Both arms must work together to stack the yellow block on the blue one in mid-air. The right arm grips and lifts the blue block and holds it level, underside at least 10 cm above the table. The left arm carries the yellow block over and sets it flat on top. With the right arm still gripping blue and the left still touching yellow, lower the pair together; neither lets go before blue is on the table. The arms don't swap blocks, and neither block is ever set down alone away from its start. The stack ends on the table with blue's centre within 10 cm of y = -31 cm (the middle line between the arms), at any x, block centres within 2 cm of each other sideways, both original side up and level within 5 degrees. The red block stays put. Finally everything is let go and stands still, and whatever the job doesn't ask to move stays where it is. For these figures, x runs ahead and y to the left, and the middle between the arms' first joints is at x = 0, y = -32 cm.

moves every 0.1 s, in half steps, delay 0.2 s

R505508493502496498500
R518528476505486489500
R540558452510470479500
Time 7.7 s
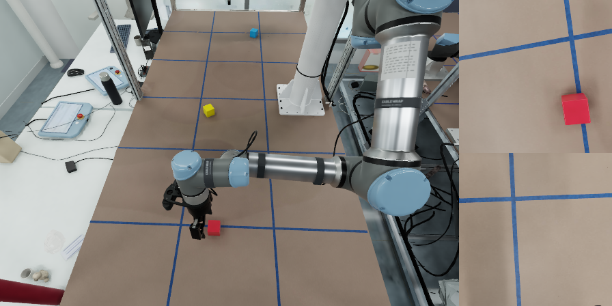C556 R501702738504600509508491599088 L478704311509598483521515597087

R567590425517450466500
R596616405522432454500
R624630390525414443500
R648632386526402435500
R664622388526392431500
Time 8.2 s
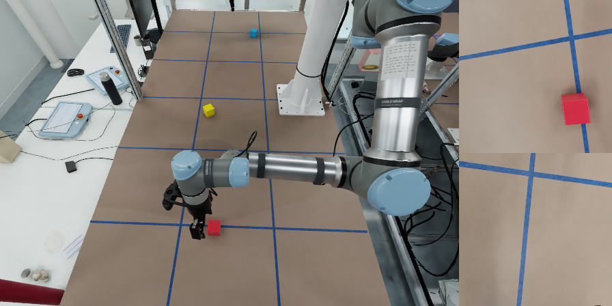C556 R508712730514598517488485598088 L478704311509598483521515597087

R669606398524390430500
R664586410522392432500
R650566428518402438500
R625546444515416446500
R593530461510436461500
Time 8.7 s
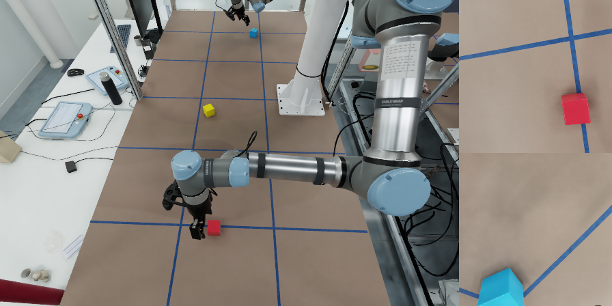C556 R531730714530586542434487574088 L478704311509598483521515597087

R560516476506458473500
R535508487503476486500
R518504494501488492500
R508502497502494496500
hold
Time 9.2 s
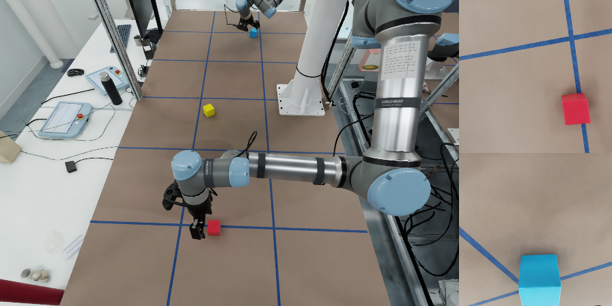C556 R545734708531577556413499550088 L478704311509598483521515597087

hold
hold
hold
hold
hold
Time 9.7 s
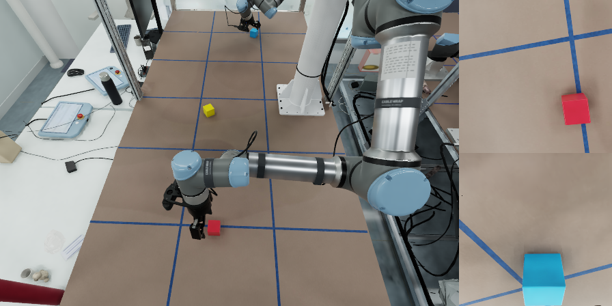C556 R546735708531576557412500548088 L478704312509598483521515597087

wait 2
L496502504
L485504515500498500500
L469508535502494502500
L450514563502490504500
L430522591504486504500
L413530623505484506500
L400536654507480505500
L391544685507476505500
L388550715509472505500
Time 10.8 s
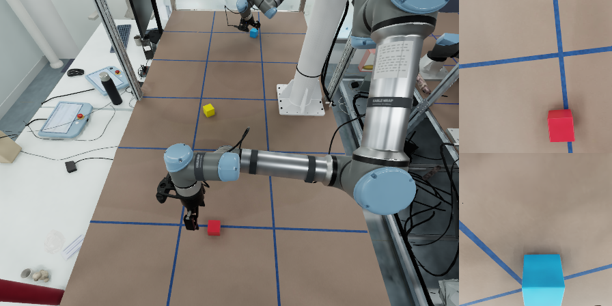C556 R545735708531576557412500548088 L470706322508598485516514598087

L390558745510470503500
L418546696510476501500
L424550718510474501500
L432554741512472499500
L450542696510478499500
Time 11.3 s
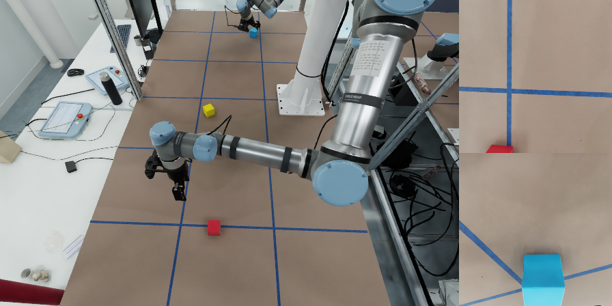C556 R545735708531576557412500548088 L454714352508599490502510599087

L455548731512474497500
L466552760512472495500
L476542713510478495500
L485546746511474493500
L499548773511472491500
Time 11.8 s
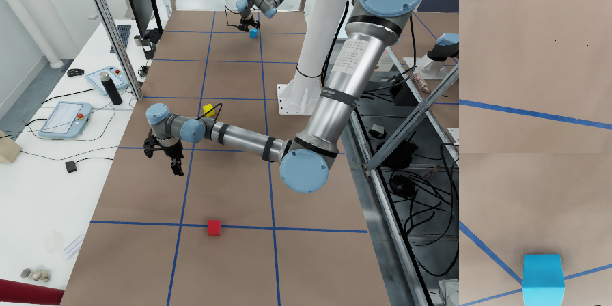C556 R545735708531576557412500548088 L446721385510599497489505599087

L505538721509476491500
L517538749511474489500
L533538768511472487500
L530530716509478489500
L544528739509476487500
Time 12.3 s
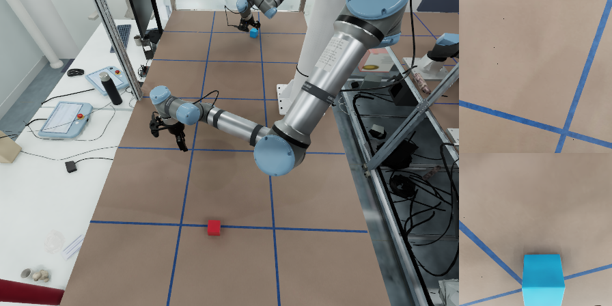C556 R545735708531576557412500548088 L445727421514599503475500597087

L557526748509474485500
L551520698507480487500
L562518709507478485500
L570514710506478483500
L578510716506476483500
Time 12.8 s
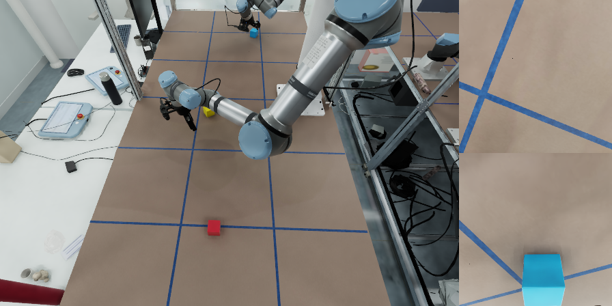C556 R545735708531576557412500548088 L453732459520597510462498592087

L584508711506478481500
L580504687504480484500
L571502654505484486500
L553500614503488490500
L535498573501492494500
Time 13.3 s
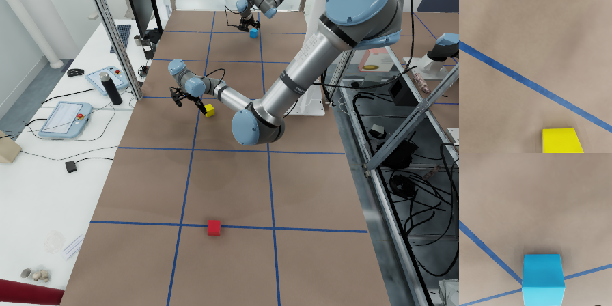C556 R545735708531576557412500548088 L463734486527595515452499588087

L520498542
L510498523
L505498514
L503500508
L502500504
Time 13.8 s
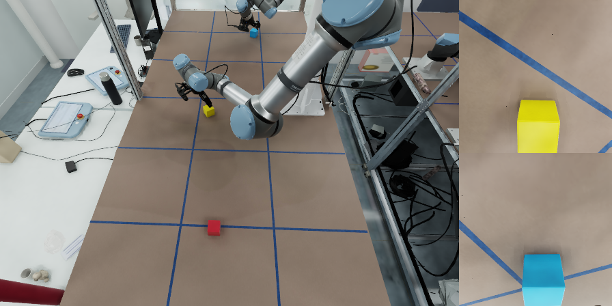C556 R545735708531576557412500548088 L468734497529594517449500586087

hold
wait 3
R502510502 L502510496500502500500
R507522505 L503522492
R509534507 L505532489500504500500
R511540509 L507542485500506500500
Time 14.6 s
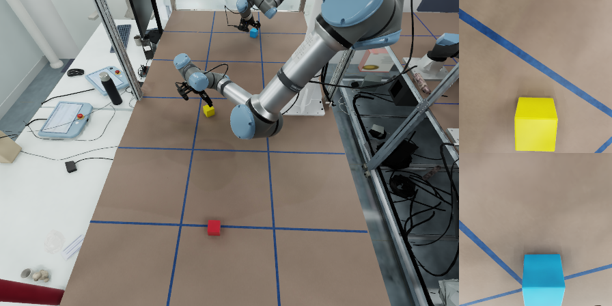C556 R546735708531576557412500548088 L469734498529594517449500586087

R511542509500498500500 L507546485
R509544511 L505548487
R509546511 L503548490
R507546513 L503548492
R507546513 L503548494
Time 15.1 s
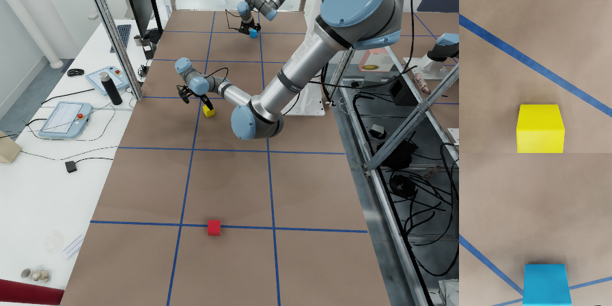C556 R547741709531576557412500548088 L469739497529594517451500587087

R507546511 L502546496
R505540510 L502542496
R503534508 L500536498
R503528506500500502487 L500526500500500500487
R502522504500500502487 L500520500500500500487
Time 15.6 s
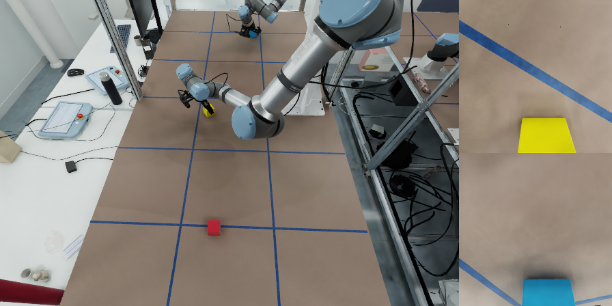C556 R548747711531576557412500547088 L470746496530594517451500587087

R500516502500500500477 L500514500500500500477
R500510500500500500477 L500510500500500500478
R500506500500500500477 L500506500500500500481
R498504498498500500482 L500504500500500500482
R498502498498500500480 L500502500500500500483
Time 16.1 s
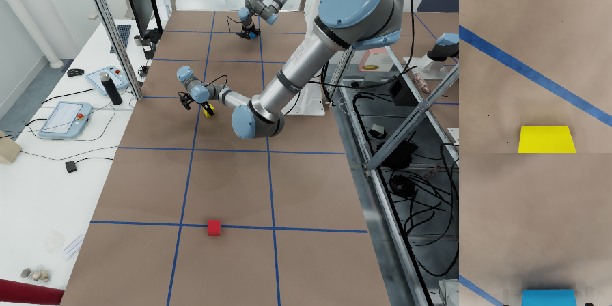C556 R549750712531576557412500547071 L470749496529594517451500587069

R498500498498500500483 L500500500500500498484
R498500498500500500468 L500498500500500498469
R498498498500500500470 L500496500500500498470
R500496498500500500460 L500494500500500500460
R500496500500500500460 L500494500500500500460
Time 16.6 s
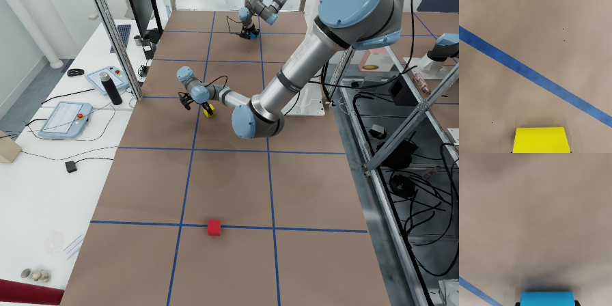C556 R549751712531576557412500547051 L470749496530594517451500587051

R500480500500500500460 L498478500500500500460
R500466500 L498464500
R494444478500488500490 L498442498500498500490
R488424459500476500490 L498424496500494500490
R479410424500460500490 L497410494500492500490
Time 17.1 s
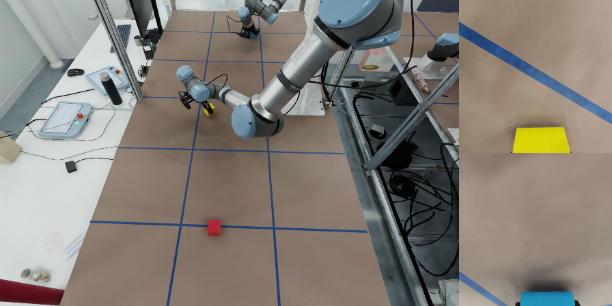C556 R548749711530576557412500547051 L470747497530594517451500587051

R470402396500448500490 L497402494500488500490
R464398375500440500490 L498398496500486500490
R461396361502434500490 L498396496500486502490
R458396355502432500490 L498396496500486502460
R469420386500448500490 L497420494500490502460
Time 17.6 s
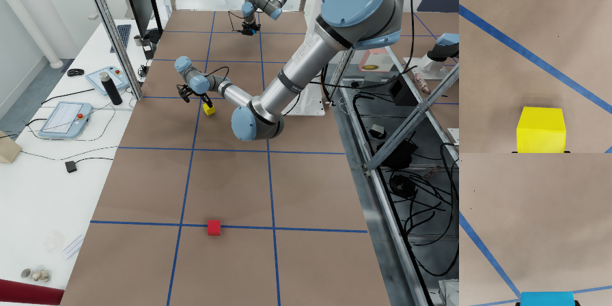C556 R544734698516577562403500525051 L470733497530594518447500585040

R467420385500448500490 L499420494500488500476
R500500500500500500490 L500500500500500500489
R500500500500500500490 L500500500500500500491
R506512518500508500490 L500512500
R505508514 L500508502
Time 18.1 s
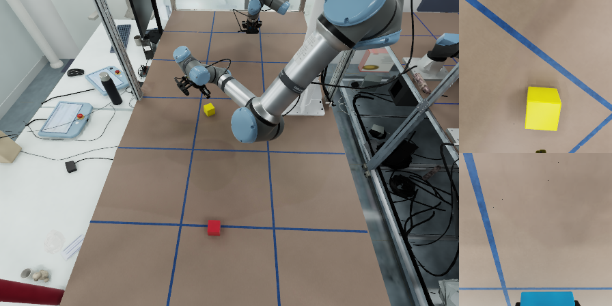C556 R540725684502576564400500503051 L470723497528594520444500583000

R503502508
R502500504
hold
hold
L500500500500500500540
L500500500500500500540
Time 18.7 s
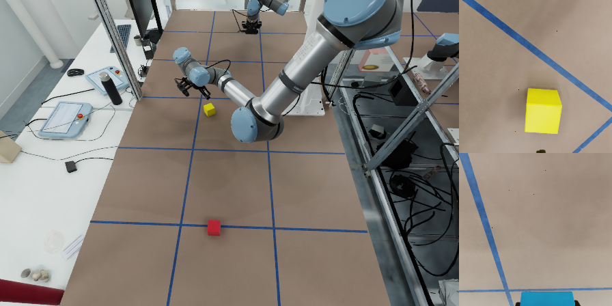C556 R541726686504577564400500506051 L470725497528594519444500583000

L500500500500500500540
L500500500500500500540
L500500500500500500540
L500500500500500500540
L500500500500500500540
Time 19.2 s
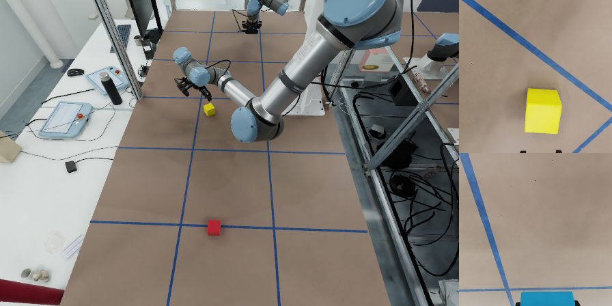C556 R541726686504576565400500507051 L470725497528594519444500583040

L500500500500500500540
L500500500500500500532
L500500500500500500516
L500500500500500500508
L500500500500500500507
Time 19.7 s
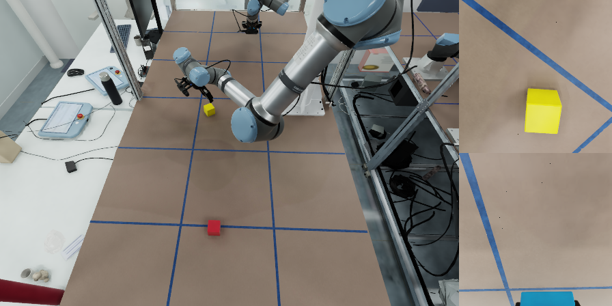C556 R541726686504576564400500506051 L470725497528594519444500583080

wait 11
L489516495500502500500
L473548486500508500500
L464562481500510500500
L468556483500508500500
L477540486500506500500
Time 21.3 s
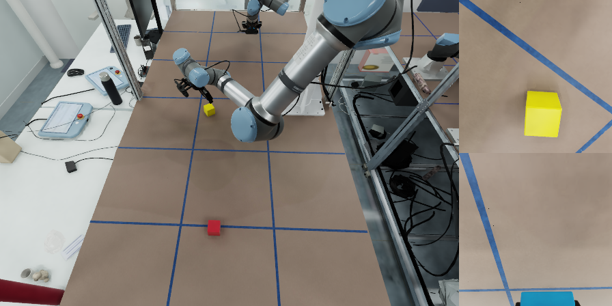C556 R541726686504576564400500506051 L469727496529594519445500584087

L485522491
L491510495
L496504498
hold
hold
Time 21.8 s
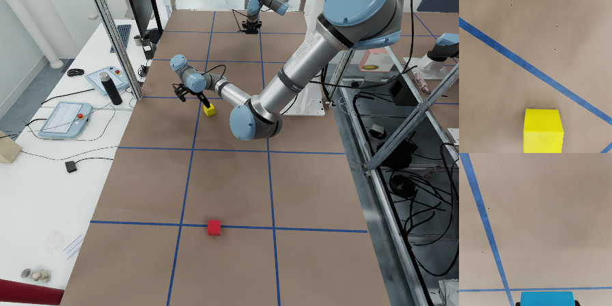C556 R541726686504576564400500506051 L465733495529594518448500585087

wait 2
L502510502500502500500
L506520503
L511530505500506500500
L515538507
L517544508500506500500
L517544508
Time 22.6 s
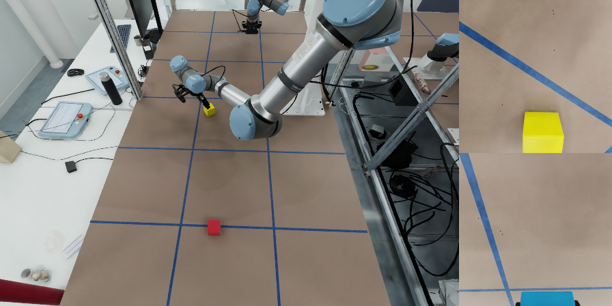C556 R541726686504576564400500506051 L465734495529594518449500586087

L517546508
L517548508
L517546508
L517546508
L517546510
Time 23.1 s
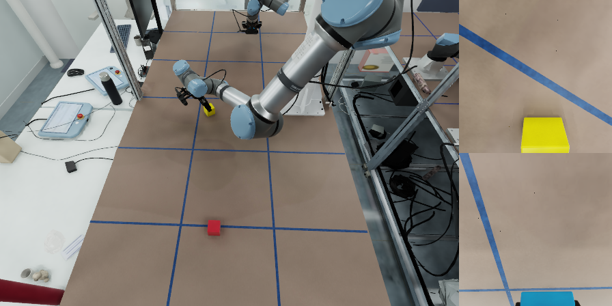C556 R541726686504576564400500506051 L467741496530594517450499587087

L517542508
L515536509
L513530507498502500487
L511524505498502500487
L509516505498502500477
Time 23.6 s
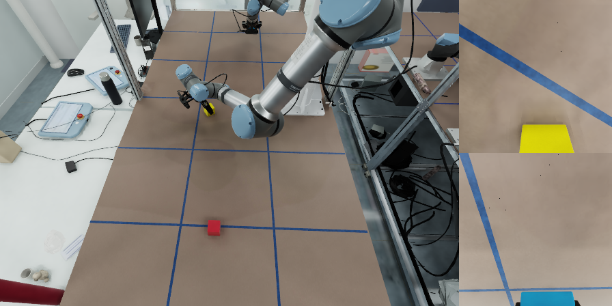C556 R541726686504576564400500506051 L469747497530594517450499587087

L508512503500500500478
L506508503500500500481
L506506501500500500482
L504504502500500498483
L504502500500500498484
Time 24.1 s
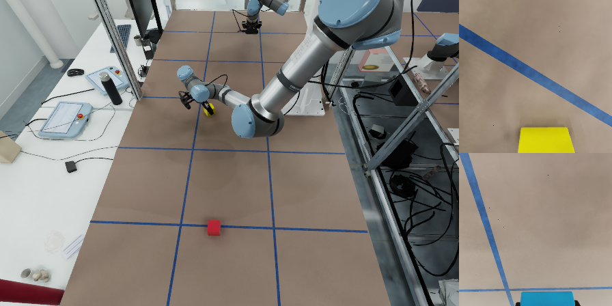C556 R541726686504576564400500506051 L470749497529594517451500587065

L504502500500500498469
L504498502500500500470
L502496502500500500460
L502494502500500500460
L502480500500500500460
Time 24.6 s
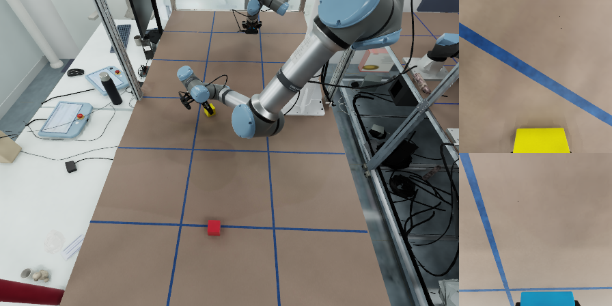C556 R541726686504576564400500506051 L470749497530594517451500587051

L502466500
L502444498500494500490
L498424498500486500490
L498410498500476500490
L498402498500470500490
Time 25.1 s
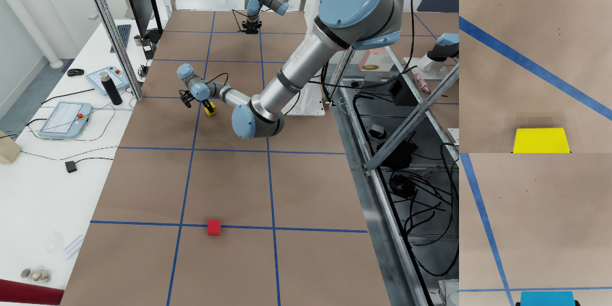C556 R541726686504576564400500506051 L471746498530594517450500587051

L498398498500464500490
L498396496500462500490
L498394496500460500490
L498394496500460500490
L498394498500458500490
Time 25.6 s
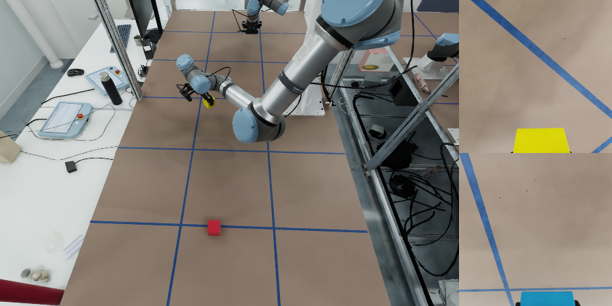C556 R541726686504576564400500506051 L470732498527594522438500578051

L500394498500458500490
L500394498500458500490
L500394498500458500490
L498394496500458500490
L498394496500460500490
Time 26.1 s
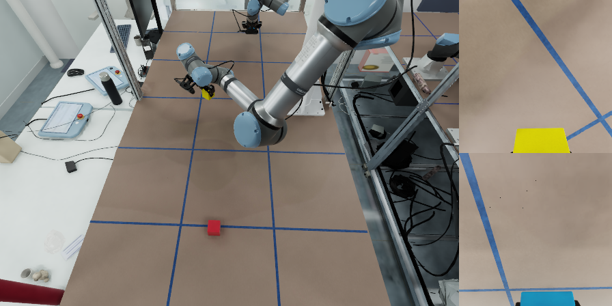C556 R541726686504576564400500506051 L470716498522594527422500563051

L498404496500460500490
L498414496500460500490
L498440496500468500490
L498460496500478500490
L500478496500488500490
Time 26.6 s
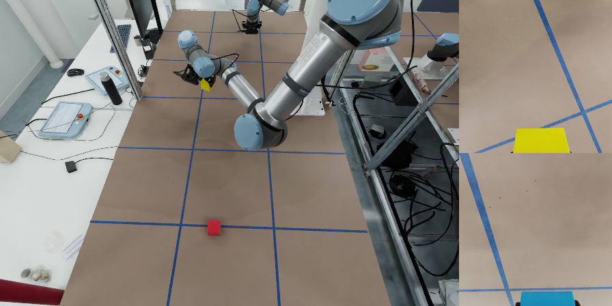C556 R541726686504576564400500506051 L470701498516594531411500546051

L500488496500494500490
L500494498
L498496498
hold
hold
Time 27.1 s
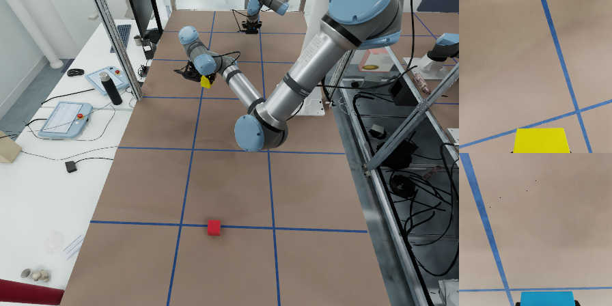C556 R541726686504576564400500506051 L470698498514594532408500539051

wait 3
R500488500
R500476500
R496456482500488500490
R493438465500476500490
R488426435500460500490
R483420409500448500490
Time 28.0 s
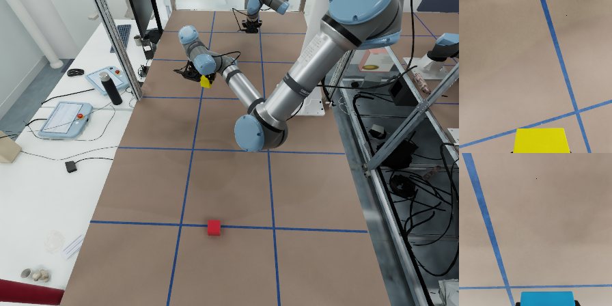C556 R541724685503576564400500505051 L470697498513594532408500539051

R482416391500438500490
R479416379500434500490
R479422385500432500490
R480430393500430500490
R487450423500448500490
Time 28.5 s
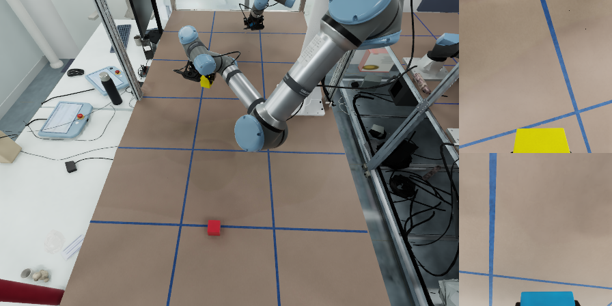C556 R538712673486576563402500479051 L470697498513594532408500539051

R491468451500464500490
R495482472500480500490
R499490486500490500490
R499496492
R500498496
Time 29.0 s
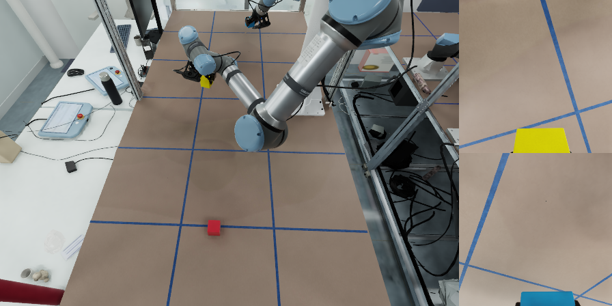C556 R536705662471576558410500456051 L470697498513594532408500539051

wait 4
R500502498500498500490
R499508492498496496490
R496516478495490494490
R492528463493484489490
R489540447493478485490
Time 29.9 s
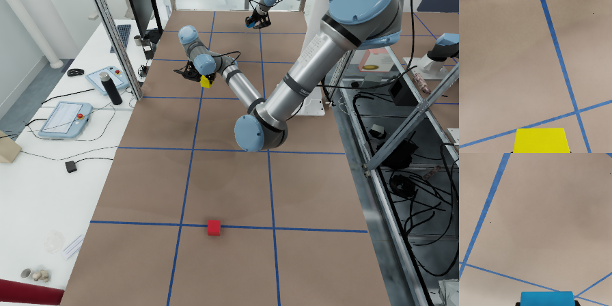C556 R536705661470577557412500453051 L470697498513594532408500539051

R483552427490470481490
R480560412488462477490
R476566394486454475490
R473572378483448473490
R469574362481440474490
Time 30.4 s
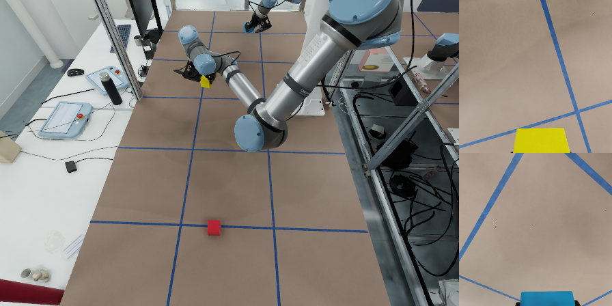C556 R534711652470581550419505442051 L470697498513594532408500539051

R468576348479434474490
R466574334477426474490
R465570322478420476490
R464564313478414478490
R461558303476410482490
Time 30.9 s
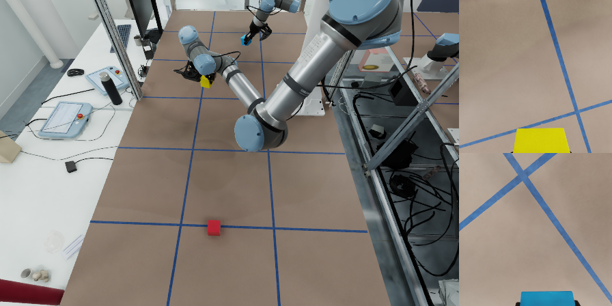C556 R530722632469590532442509419051 L470697498513594532408500539051

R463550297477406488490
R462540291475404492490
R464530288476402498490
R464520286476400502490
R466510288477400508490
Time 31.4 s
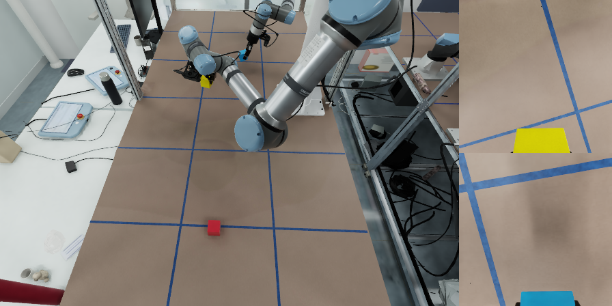C556 R525731602469595505486501401051 L470697498513594532408500539051

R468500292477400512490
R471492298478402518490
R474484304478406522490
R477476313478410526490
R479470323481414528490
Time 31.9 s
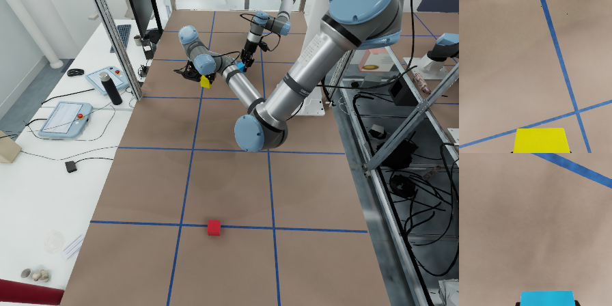C556 R520732571470593477538490408051 L470697498513594532408500539051

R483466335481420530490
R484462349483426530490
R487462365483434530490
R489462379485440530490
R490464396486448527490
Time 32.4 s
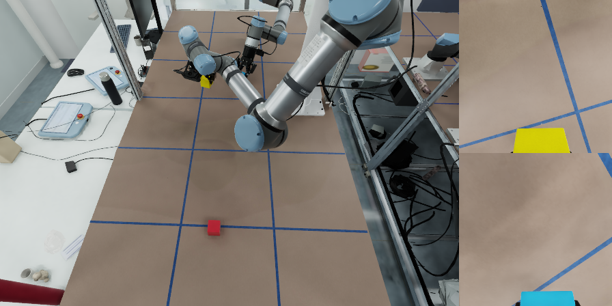C556 R517728545473585455575490435051 L470697498513594532408500539051

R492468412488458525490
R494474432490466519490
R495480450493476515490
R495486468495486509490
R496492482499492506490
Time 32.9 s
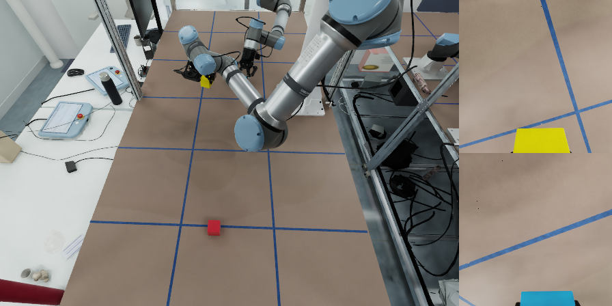C556 R516724530475578443590497457051 L470697498513594532408500539051

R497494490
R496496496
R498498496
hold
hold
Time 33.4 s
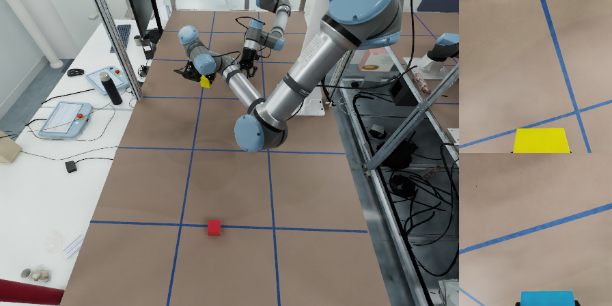C556 R516722527475577441592500461051 L470697498513594532408500539051

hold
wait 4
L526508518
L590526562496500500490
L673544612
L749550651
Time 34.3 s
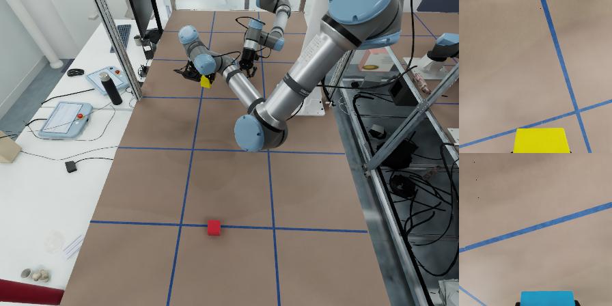C556 R516722527475577441592500461051 L471697498513594532408500539051

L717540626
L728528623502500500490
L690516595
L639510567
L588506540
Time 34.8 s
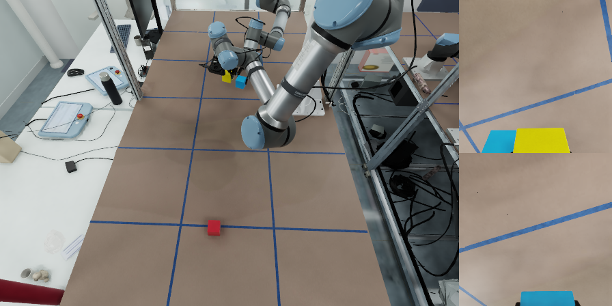C556 R516722527475577441592500461051 L501703517513594530408500539051

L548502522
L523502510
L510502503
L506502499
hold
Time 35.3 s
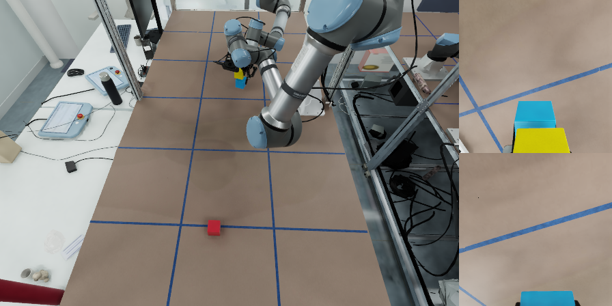C556 R516722527475577441592500461051 L514704524513594531408500539051

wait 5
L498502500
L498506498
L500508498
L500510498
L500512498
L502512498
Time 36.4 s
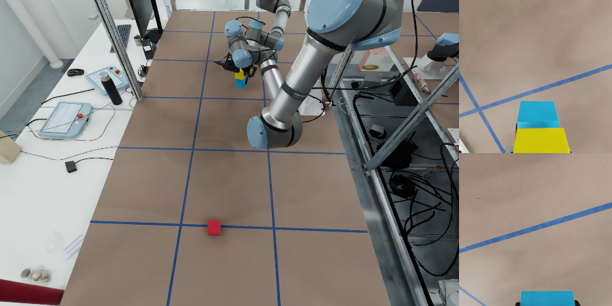C556 R516722527475577441592500461051 L515705523513594531408500539051

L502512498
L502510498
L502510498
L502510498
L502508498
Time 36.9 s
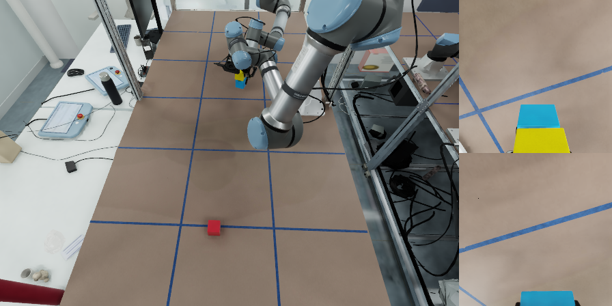C556 R516722527475577441592500461051 L515706523513594531408500539051

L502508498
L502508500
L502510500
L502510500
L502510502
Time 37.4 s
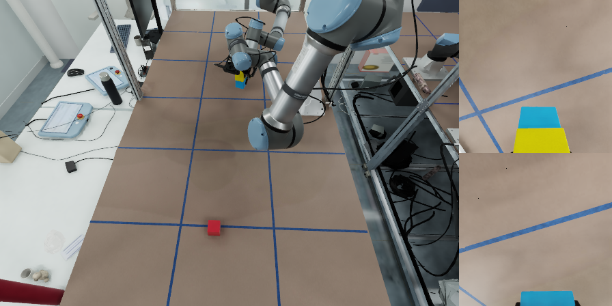C556 R516722527475577441592500461051 L515707522513594531408500539051

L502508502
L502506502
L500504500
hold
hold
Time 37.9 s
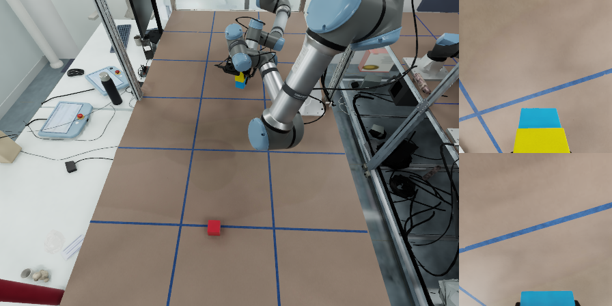C556 R516722527475577441592500461051 L515708523513594531408500539051

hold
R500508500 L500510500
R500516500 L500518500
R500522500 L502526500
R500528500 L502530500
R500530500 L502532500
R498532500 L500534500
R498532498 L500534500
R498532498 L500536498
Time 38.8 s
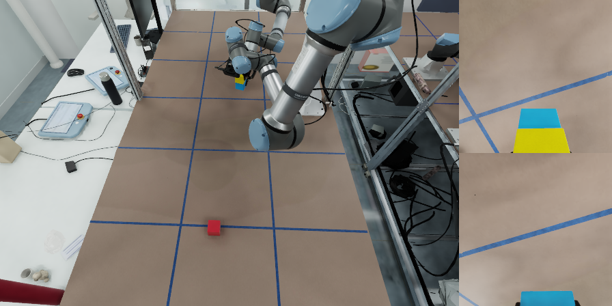C556 R516726527475577441592500462051 L515712523513594532408500539051

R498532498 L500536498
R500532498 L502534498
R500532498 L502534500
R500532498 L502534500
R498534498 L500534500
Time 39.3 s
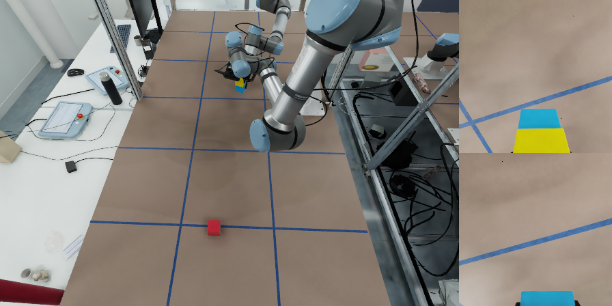C556 R516731527475577441592500462051 L515717523513594532408500539051

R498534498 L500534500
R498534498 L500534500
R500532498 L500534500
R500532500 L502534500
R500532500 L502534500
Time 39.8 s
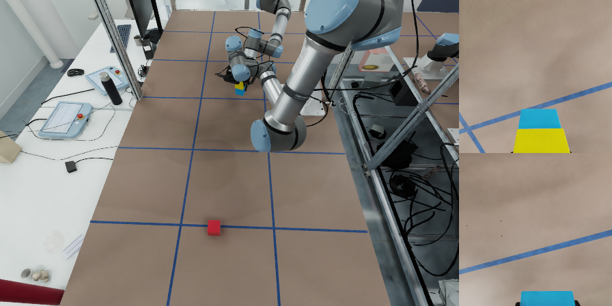C556 R516736527475577441592500462051 L515722523513594531408500539051

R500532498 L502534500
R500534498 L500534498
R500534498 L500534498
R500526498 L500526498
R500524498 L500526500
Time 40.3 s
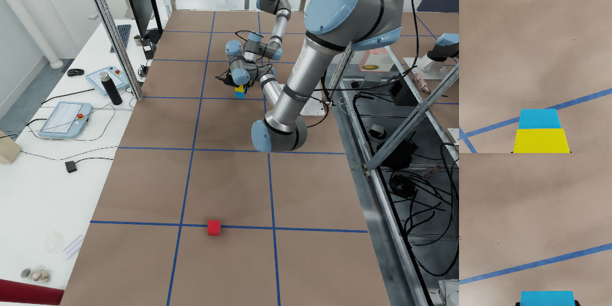C556 R516740527475577441592500462051 L515727523513594532408500539051

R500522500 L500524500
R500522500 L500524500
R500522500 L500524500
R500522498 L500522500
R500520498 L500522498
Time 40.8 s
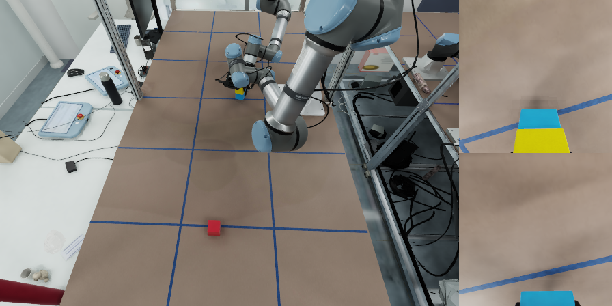C556 R516744527475577441592500462051 L515730523513594532408500539051

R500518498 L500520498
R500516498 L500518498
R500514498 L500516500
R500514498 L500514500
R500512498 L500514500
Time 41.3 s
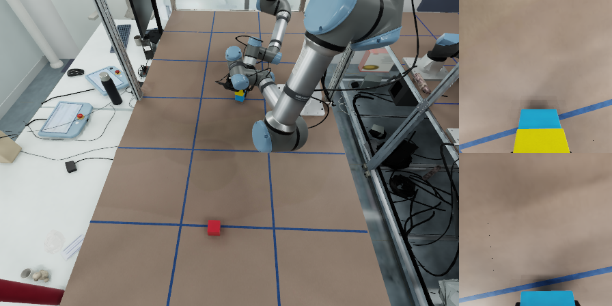C556 R516747527475577441592500462051 L515733523513594532408500539051

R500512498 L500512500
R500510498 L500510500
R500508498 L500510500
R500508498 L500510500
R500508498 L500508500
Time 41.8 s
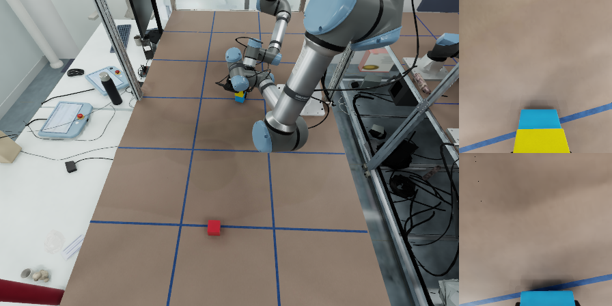C556 R516749527475577441592500462051 L515735523513594531408500539051

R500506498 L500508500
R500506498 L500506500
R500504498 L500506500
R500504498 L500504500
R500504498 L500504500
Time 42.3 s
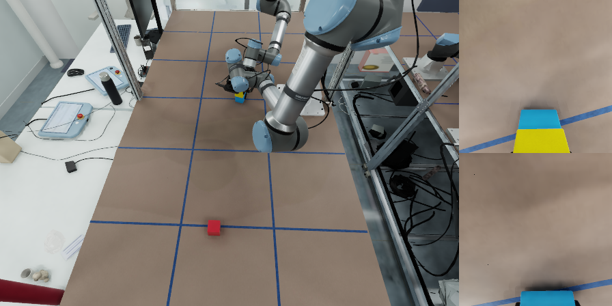C556 R516750527475577441592500462051 L515736523513594531408500539051

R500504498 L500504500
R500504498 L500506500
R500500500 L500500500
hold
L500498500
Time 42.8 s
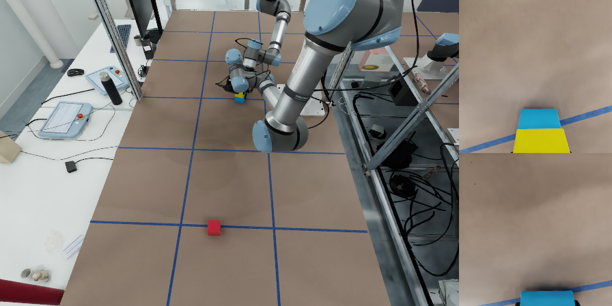C556 R516751527475577441592500462051 L515737523513594532408500539051

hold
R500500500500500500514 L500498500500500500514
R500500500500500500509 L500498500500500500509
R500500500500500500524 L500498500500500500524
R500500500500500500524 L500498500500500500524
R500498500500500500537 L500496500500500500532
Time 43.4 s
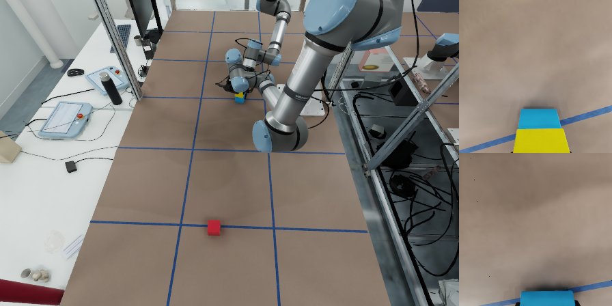C556 R516750527475577441592500461051 L515737523513594532408500539055

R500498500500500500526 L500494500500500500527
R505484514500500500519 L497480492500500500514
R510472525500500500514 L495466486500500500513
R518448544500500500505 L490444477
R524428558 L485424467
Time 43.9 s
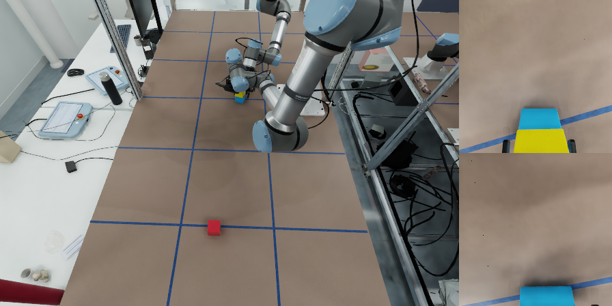C556 R516749527475576440592500462085 L515736522513594532408500539087

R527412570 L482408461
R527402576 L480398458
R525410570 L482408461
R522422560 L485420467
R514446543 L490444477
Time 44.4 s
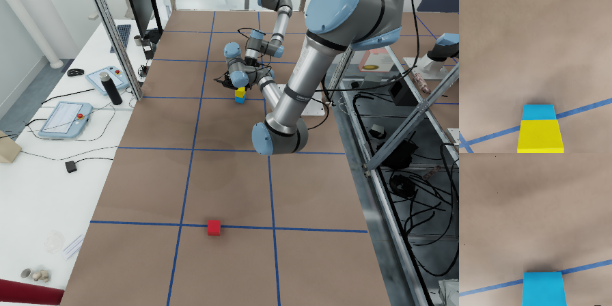C556 R520739536475576440592500462087 L513725518513594531408500539087

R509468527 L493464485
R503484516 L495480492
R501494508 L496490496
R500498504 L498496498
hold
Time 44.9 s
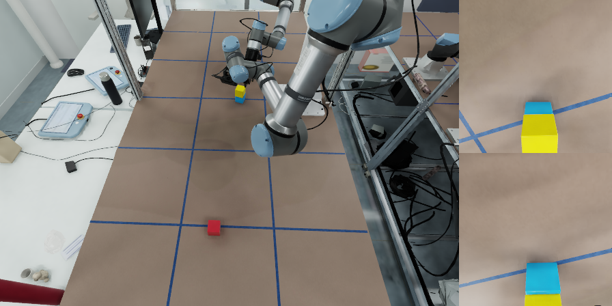C556 R522731541475576440592500462087 L512717514513594531408500539087

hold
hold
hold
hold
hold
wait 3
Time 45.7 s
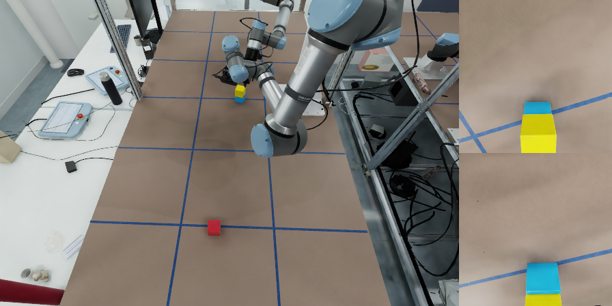C556 R522730542475576440592500462087 L512716514513594532408500539087

hold
hold
hold
hold
hold
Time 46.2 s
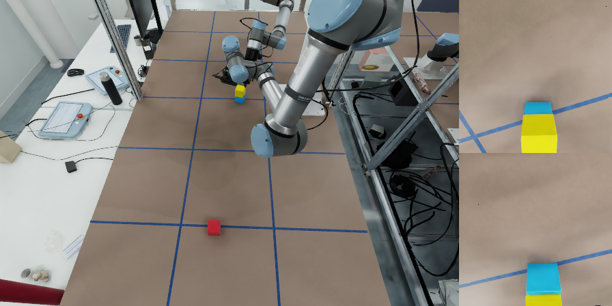C556 R522731542475576440592500462087 L512717514513594532408500539087

hold
hold
hold
hold
hold
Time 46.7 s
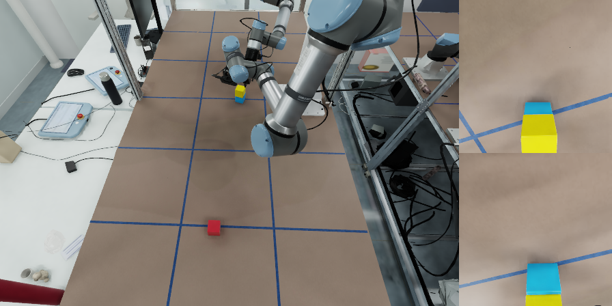C556 R522731542475576440592500462087 L512717514513594532408500539087

done
